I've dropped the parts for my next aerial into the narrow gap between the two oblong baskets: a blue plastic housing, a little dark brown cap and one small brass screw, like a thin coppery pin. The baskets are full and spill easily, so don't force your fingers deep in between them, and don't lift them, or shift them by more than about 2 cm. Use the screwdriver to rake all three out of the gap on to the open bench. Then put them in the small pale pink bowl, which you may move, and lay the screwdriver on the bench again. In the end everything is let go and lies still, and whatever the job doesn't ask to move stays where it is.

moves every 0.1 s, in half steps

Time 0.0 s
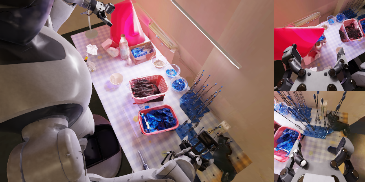C559 R568671279561562550562502421121e458660237 L470633449580560500499500400121e371638405

R496498494504502520490
R493496488505506540490
R498486477504508551483
R496484476506510556489e593438405
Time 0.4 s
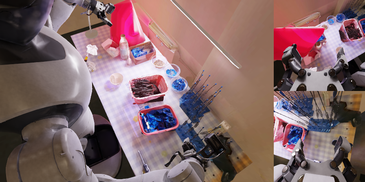C559 R565671277541575552554525420105e469656234 L470633449580560500499500400121e371638405

R493484472503512557483e589394348
R486498451489510559489
R480500450487512558483
R478500454489516559488e569368422
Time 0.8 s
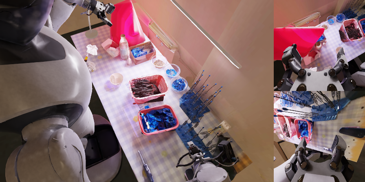C559 R560670273509586550531546417086e484635211 L470633449580560500499500400121e371638405

R468504451486520557483e556374440
R464508447482524556489
R444514451482530551483
R432520452482536547489
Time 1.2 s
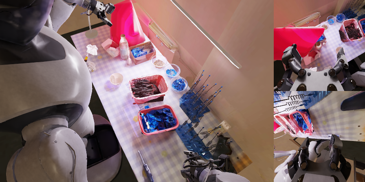C559 R550672265483589543495543410066e490615202 L470633449580560500499500400121e371638405

R414532454483542536487
R402544455482550529492
R403554448474550525495e480324459
R405560448471554528500e508308488
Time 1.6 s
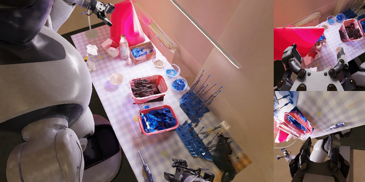C559 R535678261480588543461533414056e484599194 L470633449580560500499500400121e371638405

R412568439465564527500e510340503
R415572432460572527500e503388508
R426570433462572524500e497432505
R442564445467566517500
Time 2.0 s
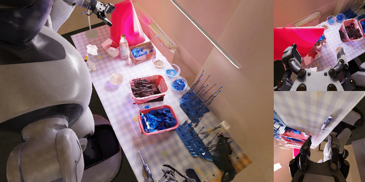C559 R523691251484593532422508438056e485581194 L470633449580560500499500400121e371638405

R458552462475556510500
R476544477482550505500
R485524486489526504500
R493508497496506503500
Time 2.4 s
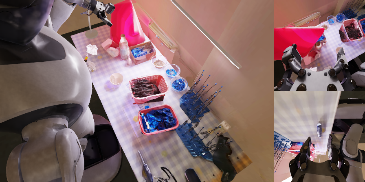C559 R518698246489596525408499461056e485580194 L470633449580560500499500400121e371638405

hold
hold
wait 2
R497518507
R496538513
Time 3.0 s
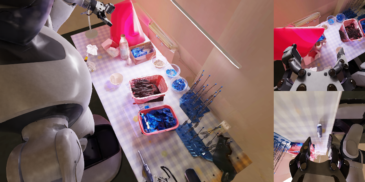C559 R518700247489596524408499461056e485583194 L470633449580560500499500400121e371638405

R494552522502498501492
R495558524502496501492
R497552521502498501493
R496544518
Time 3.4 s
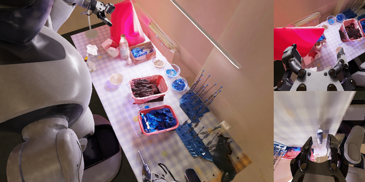C559 R518710250488596524409499459047e484596193 L470633449580560500499500400121e371638405

R498528508
R498518504
R500508500500500500460
R497504501500500500460
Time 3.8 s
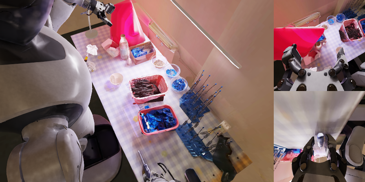C559 R518714251488596525409499459027e484600193 L470633449580560500499500400121e371638405

R498500499500500500467
R498500499500500500482
R498500499500500500482
R498500499500500500482
R498478499
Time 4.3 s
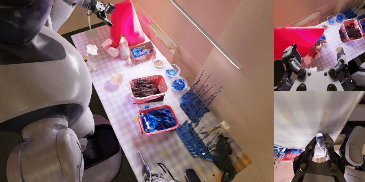C559 R517713251488596525408499460020e484599193 L470633449580560500499500400121e371638405

R500456500
R504466497
R506488496
R504498500
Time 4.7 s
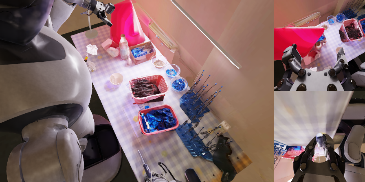C559 R517708251488596525409499460020e484593193 L470633449580560500499500400121e371638405

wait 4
R504470520508488488490
R503442539515478478490
R499434553519466469490
R499440562523460462490
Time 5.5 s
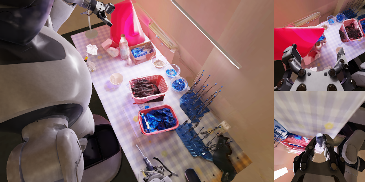C559 R519698261501593536419521445020e485583194 L470633449580560500499500400121e371638405

R496448569526460459490
R496454569526462459490
R496458569526462459490
R497458574527464458490
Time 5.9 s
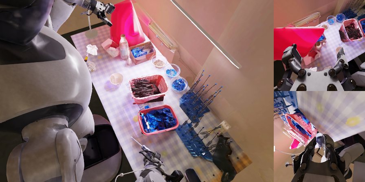C559 R520688275516582556449555434020e485578195 L470633449580560500499500400121e371638405

R496460578529466458490
R493462583529468458490
R494466590532470458490
R492468598533472458490
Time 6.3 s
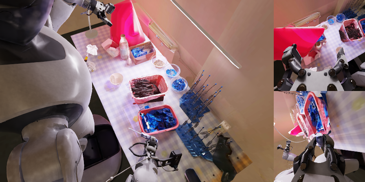C559 R520680293524561576487579440020e484586194 L470633449580560500499500400121e371638405

R495470607535480455490
R496470614538484454490
R497470612534484452490
R506468607527486449490
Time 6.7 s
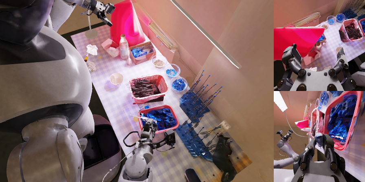C559 R520675314529533590526588460020e482609195 L470633449580560500499500400121e371638405

R514462596517482446490
R518462587511478445490
R525460572503474444490
R527460564499470446490
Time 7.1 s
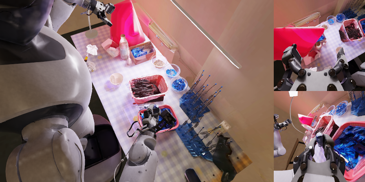C559 R523668330522518596564571472020e482625202 L470633449580560500499500400121e371638405

R531458555497466447490
R533460551494464448490e530536543
R535462548492464447490e536534549
R537464547493462450490
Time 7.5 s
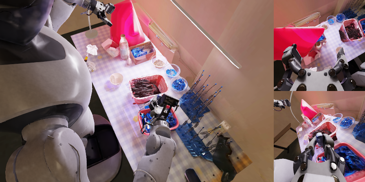C559 R527662339501520598591541491020e489632211 L470633449580560500499500400121e371638405

R538484545492460452490
R538500545492460452490
R531544542493466459490
R526576537496470467490
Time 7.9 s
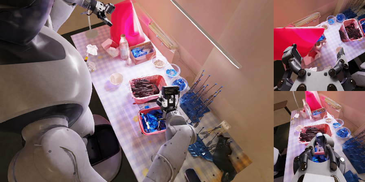C559 R534667346482528594598509516020e497636224 L470633449580560500499500400121e371638405

R511582523496482485490
R505564513
R499532506
R496514503e505496503
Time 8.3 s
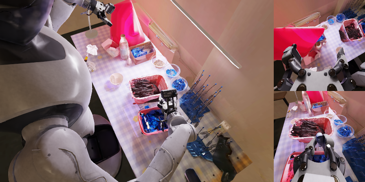C559 R535677349479530593598505521020e499640231 L470633449580560500499500400121e371638405

R497502501e505492498
R501502498
hold
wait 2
R496508500
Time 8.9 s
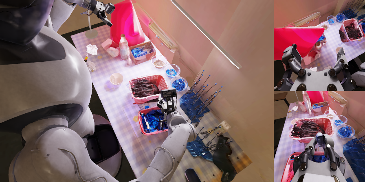C559 R535678349479530593598505521020e499639231 L470633449580560500499500400121e371638405

R491516500
R488518501
R488516501e509490495
R488508501497500501490e512484493
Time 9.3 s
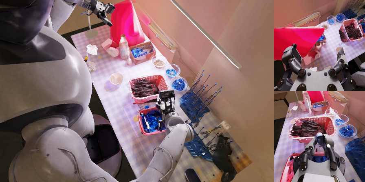C559 R533680349479530593598506520020e499639231 L470633449580560500499500400121e371638405

R490506497
R487502496
R480502495497500501490
R478504494495500502490e505486485
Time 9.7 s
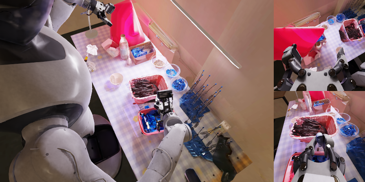C559 R530681349479532592598506520020e500637229 L470633449580560500499500400121e371638405

R478502496e507484486
R481502493496498500490
R481502493
R488502497
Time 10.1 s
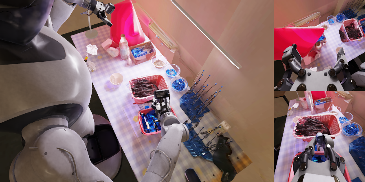C559 R527680348479534592598507520020e500635226 L470633449580560500499500400121e371638405

R494502499
hold
hold
hold
R489502499
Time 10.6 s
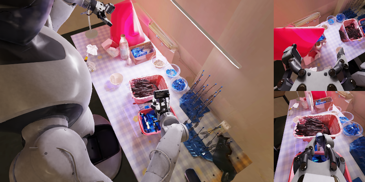C559 R527681348479534592598507520020e500635226 L470633449580560500499500400121e371638405

R481502498
R471502495501498503490
R470502492500500504490
R470502492
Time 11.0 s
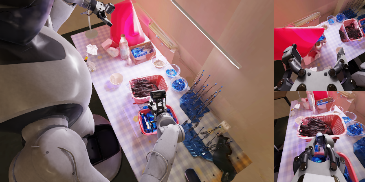C559 R522681347478533592598508520020e499635224 L470633449580560500499500400121e371638405

R471502491500500504490
R483502494
R495502497
hold
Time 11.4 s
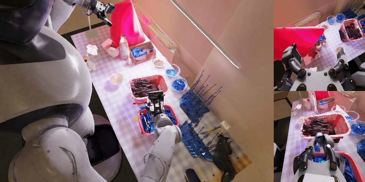C559 R519681347478533592597510520020e498635223 L470633449580560500499500400121e371638405

hold
R502500501492498498490
R505500503484498497490
R503500504478498494490
R498500504477496493490
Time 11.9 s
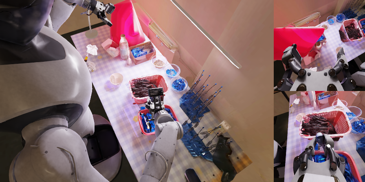C559 R519681347477544587597511520020e500634223 L470633449580560500499500400121e371638405

R490500502480496495490
R486498502487498496490
R486496502498498499490
R493494501506500501490
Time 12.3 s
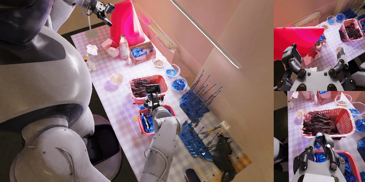C559 R517681347477550584597510521020e501633224 L470633449580560500499500400121e371638405

R498496499510502503490
R500498500512502503490
R501500498508500502490
hold
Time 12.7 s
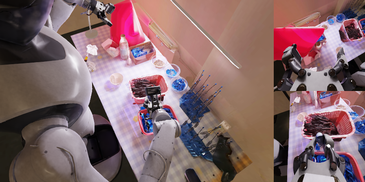C559 R517681347477544587597511521020e500633223 L470633449580560500499500400121e371638405

hold
hold
hold
R508496497
R513492495504500500490
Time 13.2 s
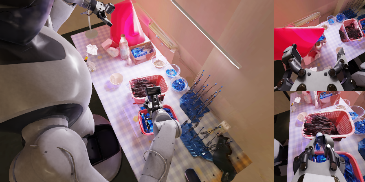C559 R517680347476543587597511521020e500633223 L470633449580560500499500400121e371638405

R519494498511502501490
R522500500513502502490
R510508503513502502490
R501508507514502502490
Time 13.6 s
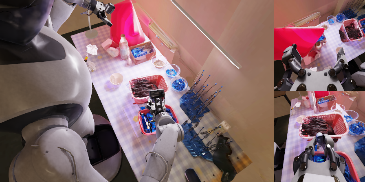C559 R521680347478535591597509521020e499634223 L470633449580560500499500400121e371638405

R489508504509500504490
R487506498
R478502496501500503490
R471502495
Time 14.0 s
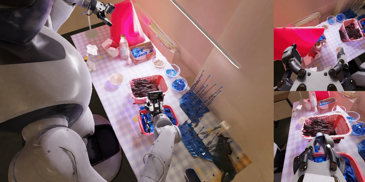C559 R518681347477532592597510520020e497635222 L470633449580560500499500400121e371638405

R466502492501500503490
R464502492500500504490
R464502492
R467502491
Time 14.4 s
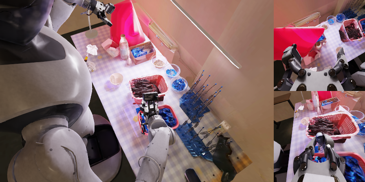C559 R512681345477531592597512520020e495635219 L470633449580560500499500400121e371638405

R478502494
R492502498
hold
hold
R487502494498500504490
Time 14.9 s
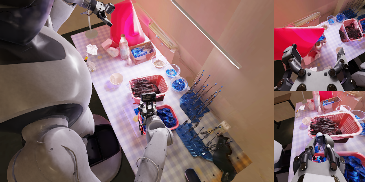C559 R510681345477531592597513520020e494634218 L470633449580560500499500400121e371638405

R476502486
R461502484496498503490
R456502485
R455502487496498500490
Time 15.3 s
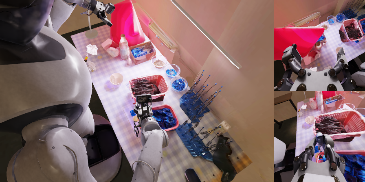C559 R503681342476532591597514520020e493633215 L470633449580560500499500400121e371638405

R458502486
R473502491
R488502497
hold
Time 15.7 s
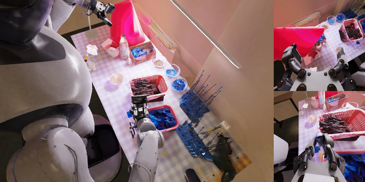C559 R499681341476533591597514521020e491632212 L470633449580560500499500400121e371638405

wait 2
R486502489
R473502478
R463502475
R458502477
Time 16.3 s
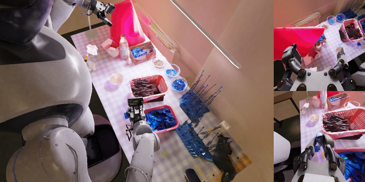C559 R494681337476533591597514521019e490630209 L470633449580560500499500400121e371638405

R453502482
R452502484
R471502491
R488502497
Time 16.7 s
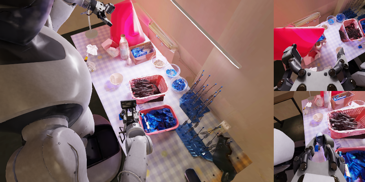C559 R487681335475533591597514521020e488628207 L470633449580560500499500400121e371638405

hold
hold
R506472487490496497490 L514518471500510504488
R514444476482490496490 L528538442499518511488
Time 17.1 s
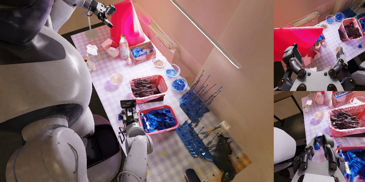C559 R487679333473538588596516522020e489625206 L471636446579561496495500400114e371637406

R518446453469480490490 L541552415498526514480e477464524
R516474434456472485490 L544558404497530516486e474452536
R516496426452470484490 L536566398499532520479
R517506428456470481490 L537564396498532519486
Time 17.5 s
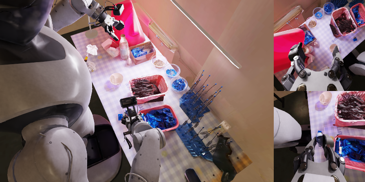C559 R489676319462566565592518535020e493617204 L480647427569570480476497403090e369631412

R522520426455472478490 L535558395498534517480e516458554
R522526426453474477490 L534554394499534515486e524452561
R526532428454476476490 L525556392500536518479
R527538431455478474490 L522554391499536515486
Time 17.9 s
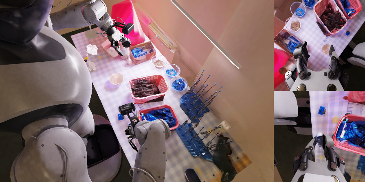C559 R493684302467590530588518545019e497616207 L486658406554576464454492412065e375625422

R530542428455478474490 L517550392499536515480
R532546429455478474490 L512546388499536515487
R534548425458474473490 L503540388501536516480
R533546423460468472490 L497536383500536513486e576522508
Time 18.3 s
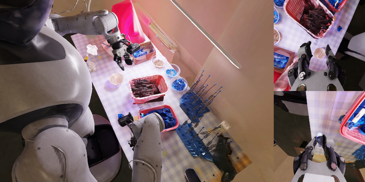C559 R500694285484599494582517554019e500619211 L487668383534581453434485426042e389628426

R529542423472460471490 L486530382500536513489e571518505
R534534421480454468490 L475528386502538514500
R524536423492454467490 L472528384504538511500
R514544425498454468490e460468450 L472532384505538507500e569528482
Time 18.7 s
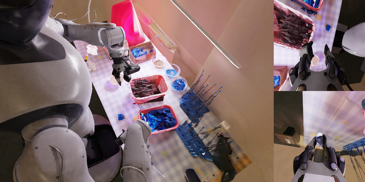C559 R508702271515598483564504577019e499615208 L482674361514585449419480444035e402634423

R498552439497468479490e472476466 L472544389510540503500e570522480
R497554456497482488490 L472556397514542498500
R501546480498492495490 L476572406521542494500
R495538487 L482582413525540490500
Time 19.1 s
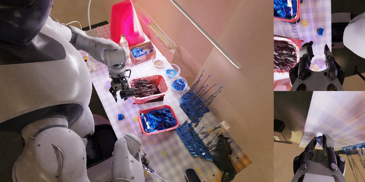C559 R508711263525595484554500584019e496613204 L478687342503591458406488467035e415640416

R498520499 L489586430528534487500e561520461
R499506502 L492586447531530486500e560510469
L498552477520518490500
L495516487505506498500
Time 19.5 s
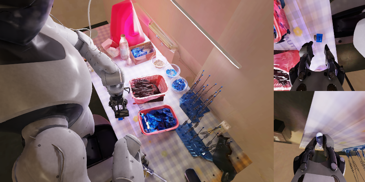C559 R508713263525596484554500584019e496614205 L476700333505596473402499482035e424644410

hold
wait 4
R500500500501500498514 L499518493506504501500
L498534486513510502500
R498500499500500500512 L497544479514514502500e547496481
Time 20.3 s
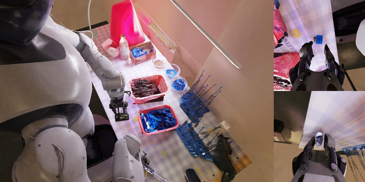C559 R509713264526595485554499584030e496614205 L476705331503597478401500486035e426644407

R496502498 L497546479513514502500e554488484
R496502498499500502514 L500536491509508500500
R496502498500500500513 L501522498
R498500499500500500508 L500510500500500500465
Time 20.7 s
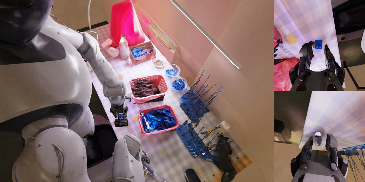C559 R509713264526595485554499584044e496614205 L476711330502599483400500490029e432643405

Re507494503 L499504497500502500465e513490506
R496500498e507494503 L499502497500502500478e513490506
L500500500500500500485
L500500500499500502485
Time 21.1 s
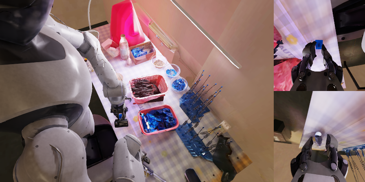C559 R509713263525595484554500584044e497614205 L476711329502599483400500491016e434642406

L500500500499500502485
L500478500
L500456500
L503466499
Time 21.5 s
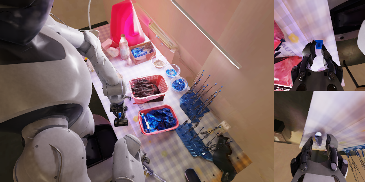C559 R508713263525595484554500584044e497614205 L476706329501599483400499491016e435641406

L504488502e512484512
Le510486511
hold
hold
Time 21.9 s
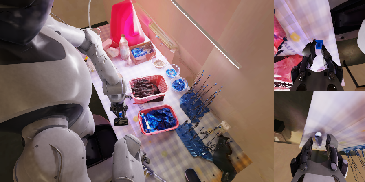C559 R508713263525595484554500584044e497613205 L476705329501599483400499491016e436639408

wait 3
R500488500 L495472520
R500476500 L490444539
R505458498 L489452582505498498490
R510444498500502500500 L483474609507498499490e467432586
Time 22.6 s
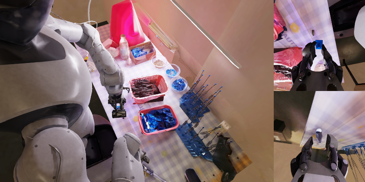C559 R507707264524596484554500584044e496611204 L473698340501599484400499490016e432633416

R520436501505510504511 L481480626507496499490e455416594
R530434501509518509511 L486472626504496497490
R540440499511522510512 L486482626
R545446499512524508507 L486496629
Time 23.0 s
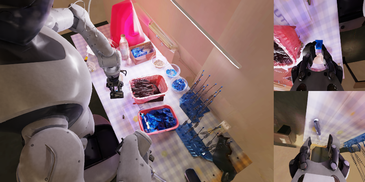C559 R511696265514598488563500577058e494604200 L470694364501599485401499489016e419618432

R538464499508520506500 L486506631499496497490
R530478497505514504500 L486508631
R517490497502506501500 L485512624499494502490
R511496496 L486514616
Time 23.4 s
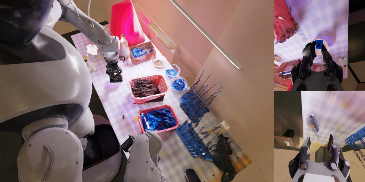C559 R515692265510599491569500572060e493602199 L467696388502598482401500488016e404607438

R504498495 L491508569
R502498496 L494504526
hold
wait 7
L501520498
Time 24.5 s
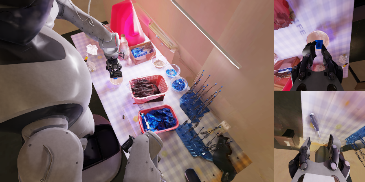C559 R516692264511599491569499572060e492602198 L466697394502599483401500487016e401605439

L499540497
L495554497
L495556497
L495544497
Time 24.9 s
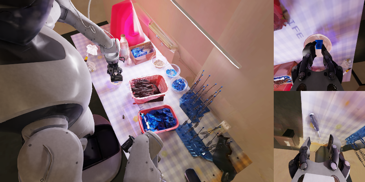C559 R516692264511599491569499572060e492602198 L466706394502599483401500487016e402609437

L496532498
L497516501500500500514
L499506502500500500510
L499502502500498500508
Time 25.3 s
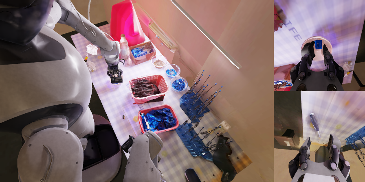C559 R516692264511599491569499572060e492602198 L466709393502598483401500487025e403611437

hold
hold
hold
L499474502
L499448502
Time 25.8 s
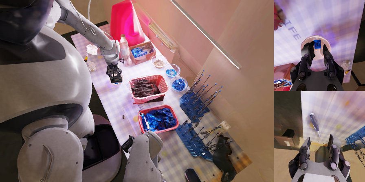C559 R516692264511599491569499572060e492602198 L465706393502598483401499486025e403610437

L511444477499502497500e507476508
L518456449e523492502
L520484412495504497500
L525504390493504497500
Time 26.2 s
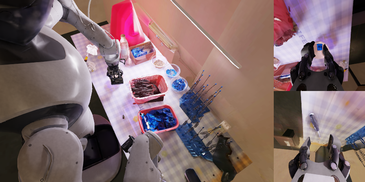C559 R516692264511599491569499572060e492602198 L469700382504598481401501486025e408611437

L515514381494504499500
L508516377496504500500
L513512377
L517508377e566574441
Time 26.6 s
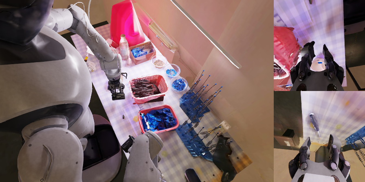C559 R516692264511599491569499572060e492602198 L472703358504598479401501487025e421622429

L530506383e572570430
L534504383499502502500
L538502394
L536502402
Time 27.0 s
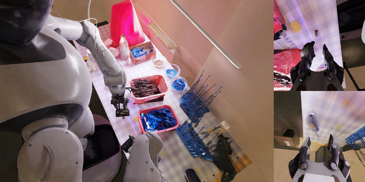C559 R516692264511599491569499572060e492602198 L478704336503598479401500488025e434633416

L523502444
L507500481e522498486
Le510492503
L504500502
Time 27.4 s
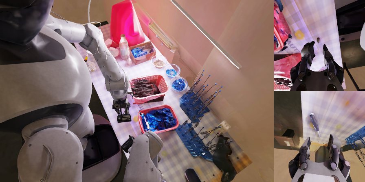C559 R516692264511599491569499572060e492602198 L480704331503598479401500488025e439634411

hold
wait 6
L500514496502502501500
L502530492504502502500
L501540489506502501500
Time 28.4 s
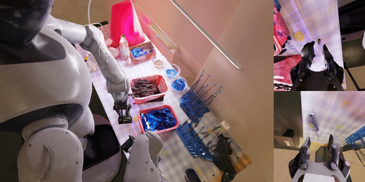C559 R516692264511599491569499572060e492602198 L481708331502598481401500489025e440635410

L499544488506502501500e519502480
L495534491e519494489
L499522502
L501508503500502500475
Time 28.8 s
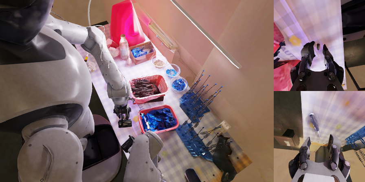C559 R516692264511599491569499572060e492602198 L480713329502598483401500490020e443635408

L502502501500500500475
L502500501500500500486
L502500501500500500494
L499502502500500500494
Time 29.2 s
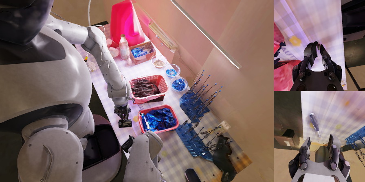C559 R516692264511599491569499572060e492602198 L481713329502598482401500490007e443635408

L499502502500500500494
L499480502
L501458503
L504466502
L504486502e508488506
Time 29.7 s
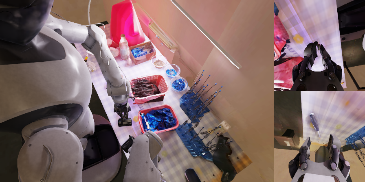C559 R516692264511599491569499572060e492602198 L481708329501598482401500490007e444634409

L500498504e505492503
hold
hold
hold
L486486529
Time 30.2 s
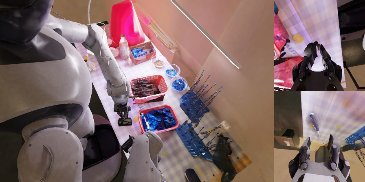C559 R516692264511599491569499572060e492602198 L480708330501598482401500490007e443632411

L475470557
L467474591
L461484608
L462484619
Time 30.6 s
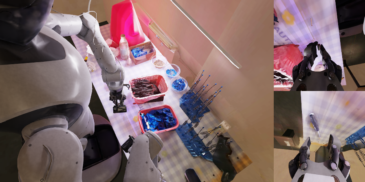C559 R516692264511599491569499572060e492602198 L473703348501598482400499490007e432625424

L468478618500496500494
L476472619
L477470620
L479478621502496496494
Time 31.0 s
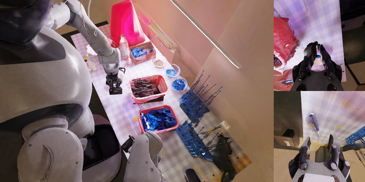C559 R516692264511599491569499572060e492602198 L467698371501598481401499489007e415612436

L478488623504494497494
L476504615
L479516608
L485514564
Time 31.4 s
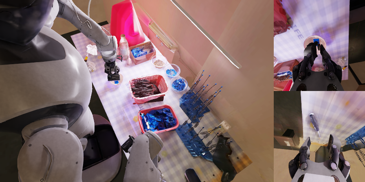C559 R516692264511599491569499572060e492602198 L463699392503598482401500487007e401603439

L493506523
hold
hold
L499520497
L499540497
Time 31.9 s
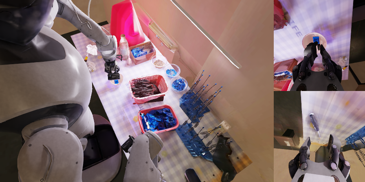C559 R516692264511599491569499572060e492602198 L463701393503598483401501487007e401603439

L496546498
L496540498
L498522499499498502514
L497508501499498502510
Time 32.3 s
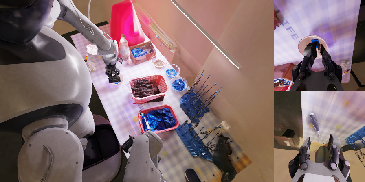C559 R516692264511599491569499572060e492602198 L463707393502598482401500486012e403606438

L498502499500500500508
hold
hold
hold
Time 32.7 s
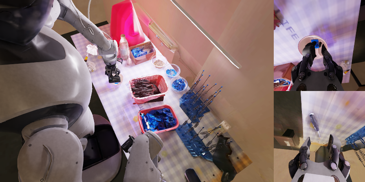C559 R516692264511599491569499572060e492602198 L463707393502598482401500486016e402606439

L498480499
L500460500
L513450477499502497500
L522454451498506495500
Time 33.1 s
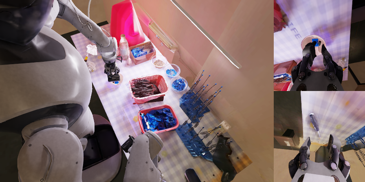C559 R516692264511599491569499572060e492602198 L463701390502598482401500487016e403605439

L530476410495512493500
L535496390493514492500
L524510376494516495505
L511518376496518498505
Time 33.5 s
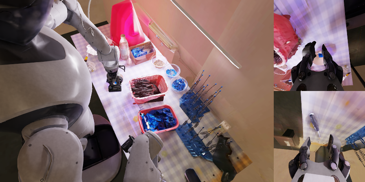C559 R516692264511599491569499572060e492602198 L469700369505597478400505496019e415613435

L512520375499518502500
L519520378501514503500
L533516381500510504500e588572425
L541514384502508505500e587564413
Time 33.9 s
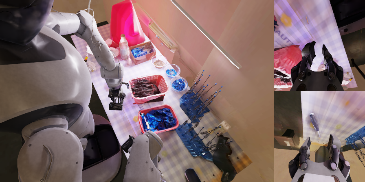C559 R516692264511599491569499572060e492602198 L474704345501598479400502505020e432626423

L549510395500504504500
L547508403500504504500
L532506449
L513500482
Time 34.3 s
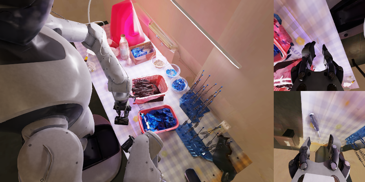C559 R516692264511599491569499572060e492602198 L481705329498598479400500508020e444632410

L505500504
L503500504
L503500504
L503500504
L503500504
L504500502
hold
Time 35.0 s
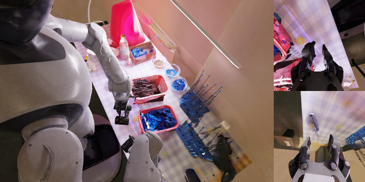C559 R516692264511599491569499572060e492602198 L481705330498598479400500508020e444632410

hold
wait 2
L501514498503490499500
L503530495504478500500
L495544491504476502500
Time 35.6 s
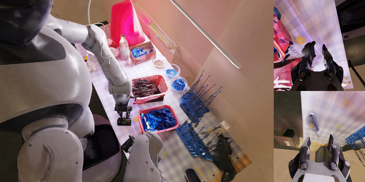C559 R516692264511599491569499572060e492602198 L482709329501598481400500497020e444634408

L494546490504476502500
L495534493502486501500e505506489
L494522495e511494496
L499510502502502501479
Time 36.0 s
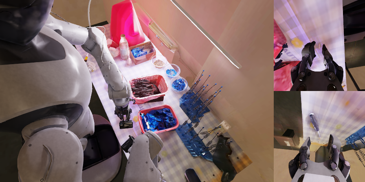C559 R516692264511599491569499572060e492602198 L482714328503598482401501489016e444635406

L496508503502500501480
L492508503501500503489
L492506503
L492506503
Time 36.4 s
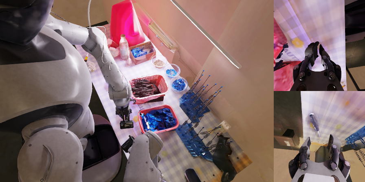C559 R516692264511599491569499572060e492602198 L482714328503598482401501489000e444635406

L492506503
L492484503
L493462501
L503466499
L505486498
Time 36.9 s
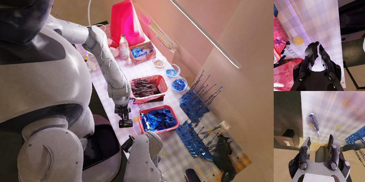C559 R516692264511599491569499572060e492602198 L481710328501598483401499489000e444634408

hold
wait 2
L486482529
L473468556503498499500
L467466591
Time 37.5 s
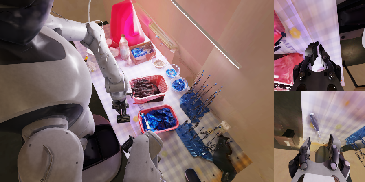C559 R516692264511599491569499572060e492602198 L477706336501599484401499488000e440631414

L464470607503500499500
L469468618e430434589
L476460615499498497500
L484462621
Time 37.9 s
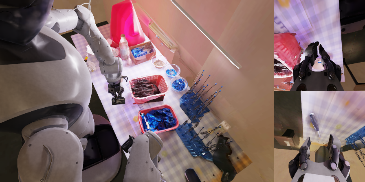C559 R516692264511599491569499572060e492602198 L471700359502599484401500488000e426619430

L486470625
L494486626
L501498627498498499500
L505512622
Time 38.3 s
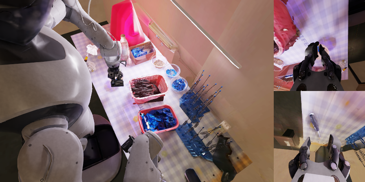C559 R516692264511599491569499572060e492602198 L469698383502598482401500489000e411608438

L510518616500494500500
L506512565
L502504523
hold
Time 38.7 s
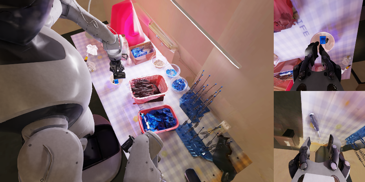C559 R516692264511599491569499572060e492602198 L470699394502598483401500486000e406605439

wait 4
L498520499
L498538499
L496544500
L496538500
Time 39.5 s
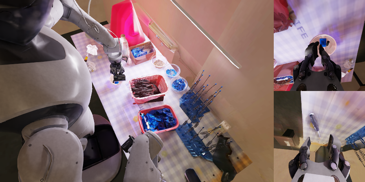C559 R516692264511599491569499572060e492602198 L470706394502598482401500487000e407607438

L497520501502500501514
L499508502502500501510
L502502501500498500507
hold
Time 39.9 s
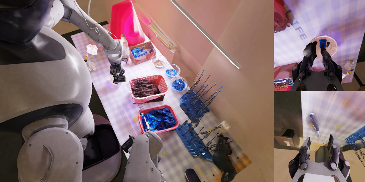C559 R516692264511599491569499572060e492602198 L470707394502598483401500487010e408608438

hold
hold
L499480502
L499460502
L503430508501502498523
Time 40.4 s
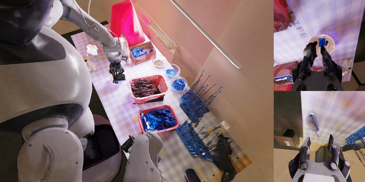C559 R516692264511599491569499572060e492602198 L469702394501598482401499486013e406606439

L503414512501502498523
L506410516504500497535
L506414516504500497523
L506436512501500498521
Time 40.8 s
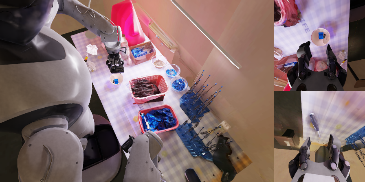C559 R516692264511599491569499572060e492602198 L469686396501598482401499486052e402599440

L506456510501500498510
L502478505501500498506
L503490504
hold
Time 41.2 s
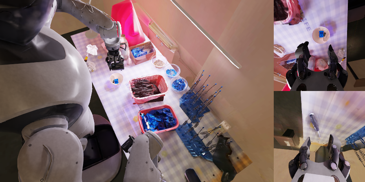C559 R516692264511599491569499572060e492602198 L469682396502598482401499486060e401597440

hold
hold
hold
hold
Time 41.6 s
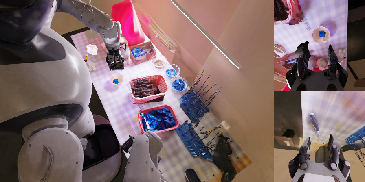C559 R516692264511599491569499572060e492602198 L470682396502598482401500486060e401597440

hold
hold
hold
hold
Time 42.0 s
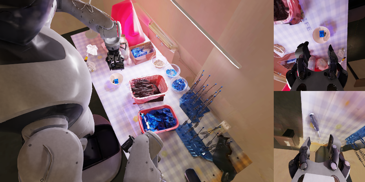C559 R516692264511599491569499572060e492602198 L470682396502598482401500486060e401597440

hold
hold
hold
hold
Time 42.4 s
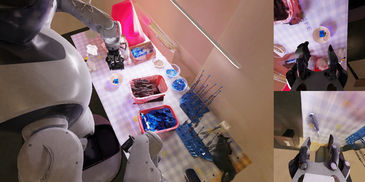C559 R516692264511599491569499572060e492602198 L470682396502598482401500486060e401597440

done
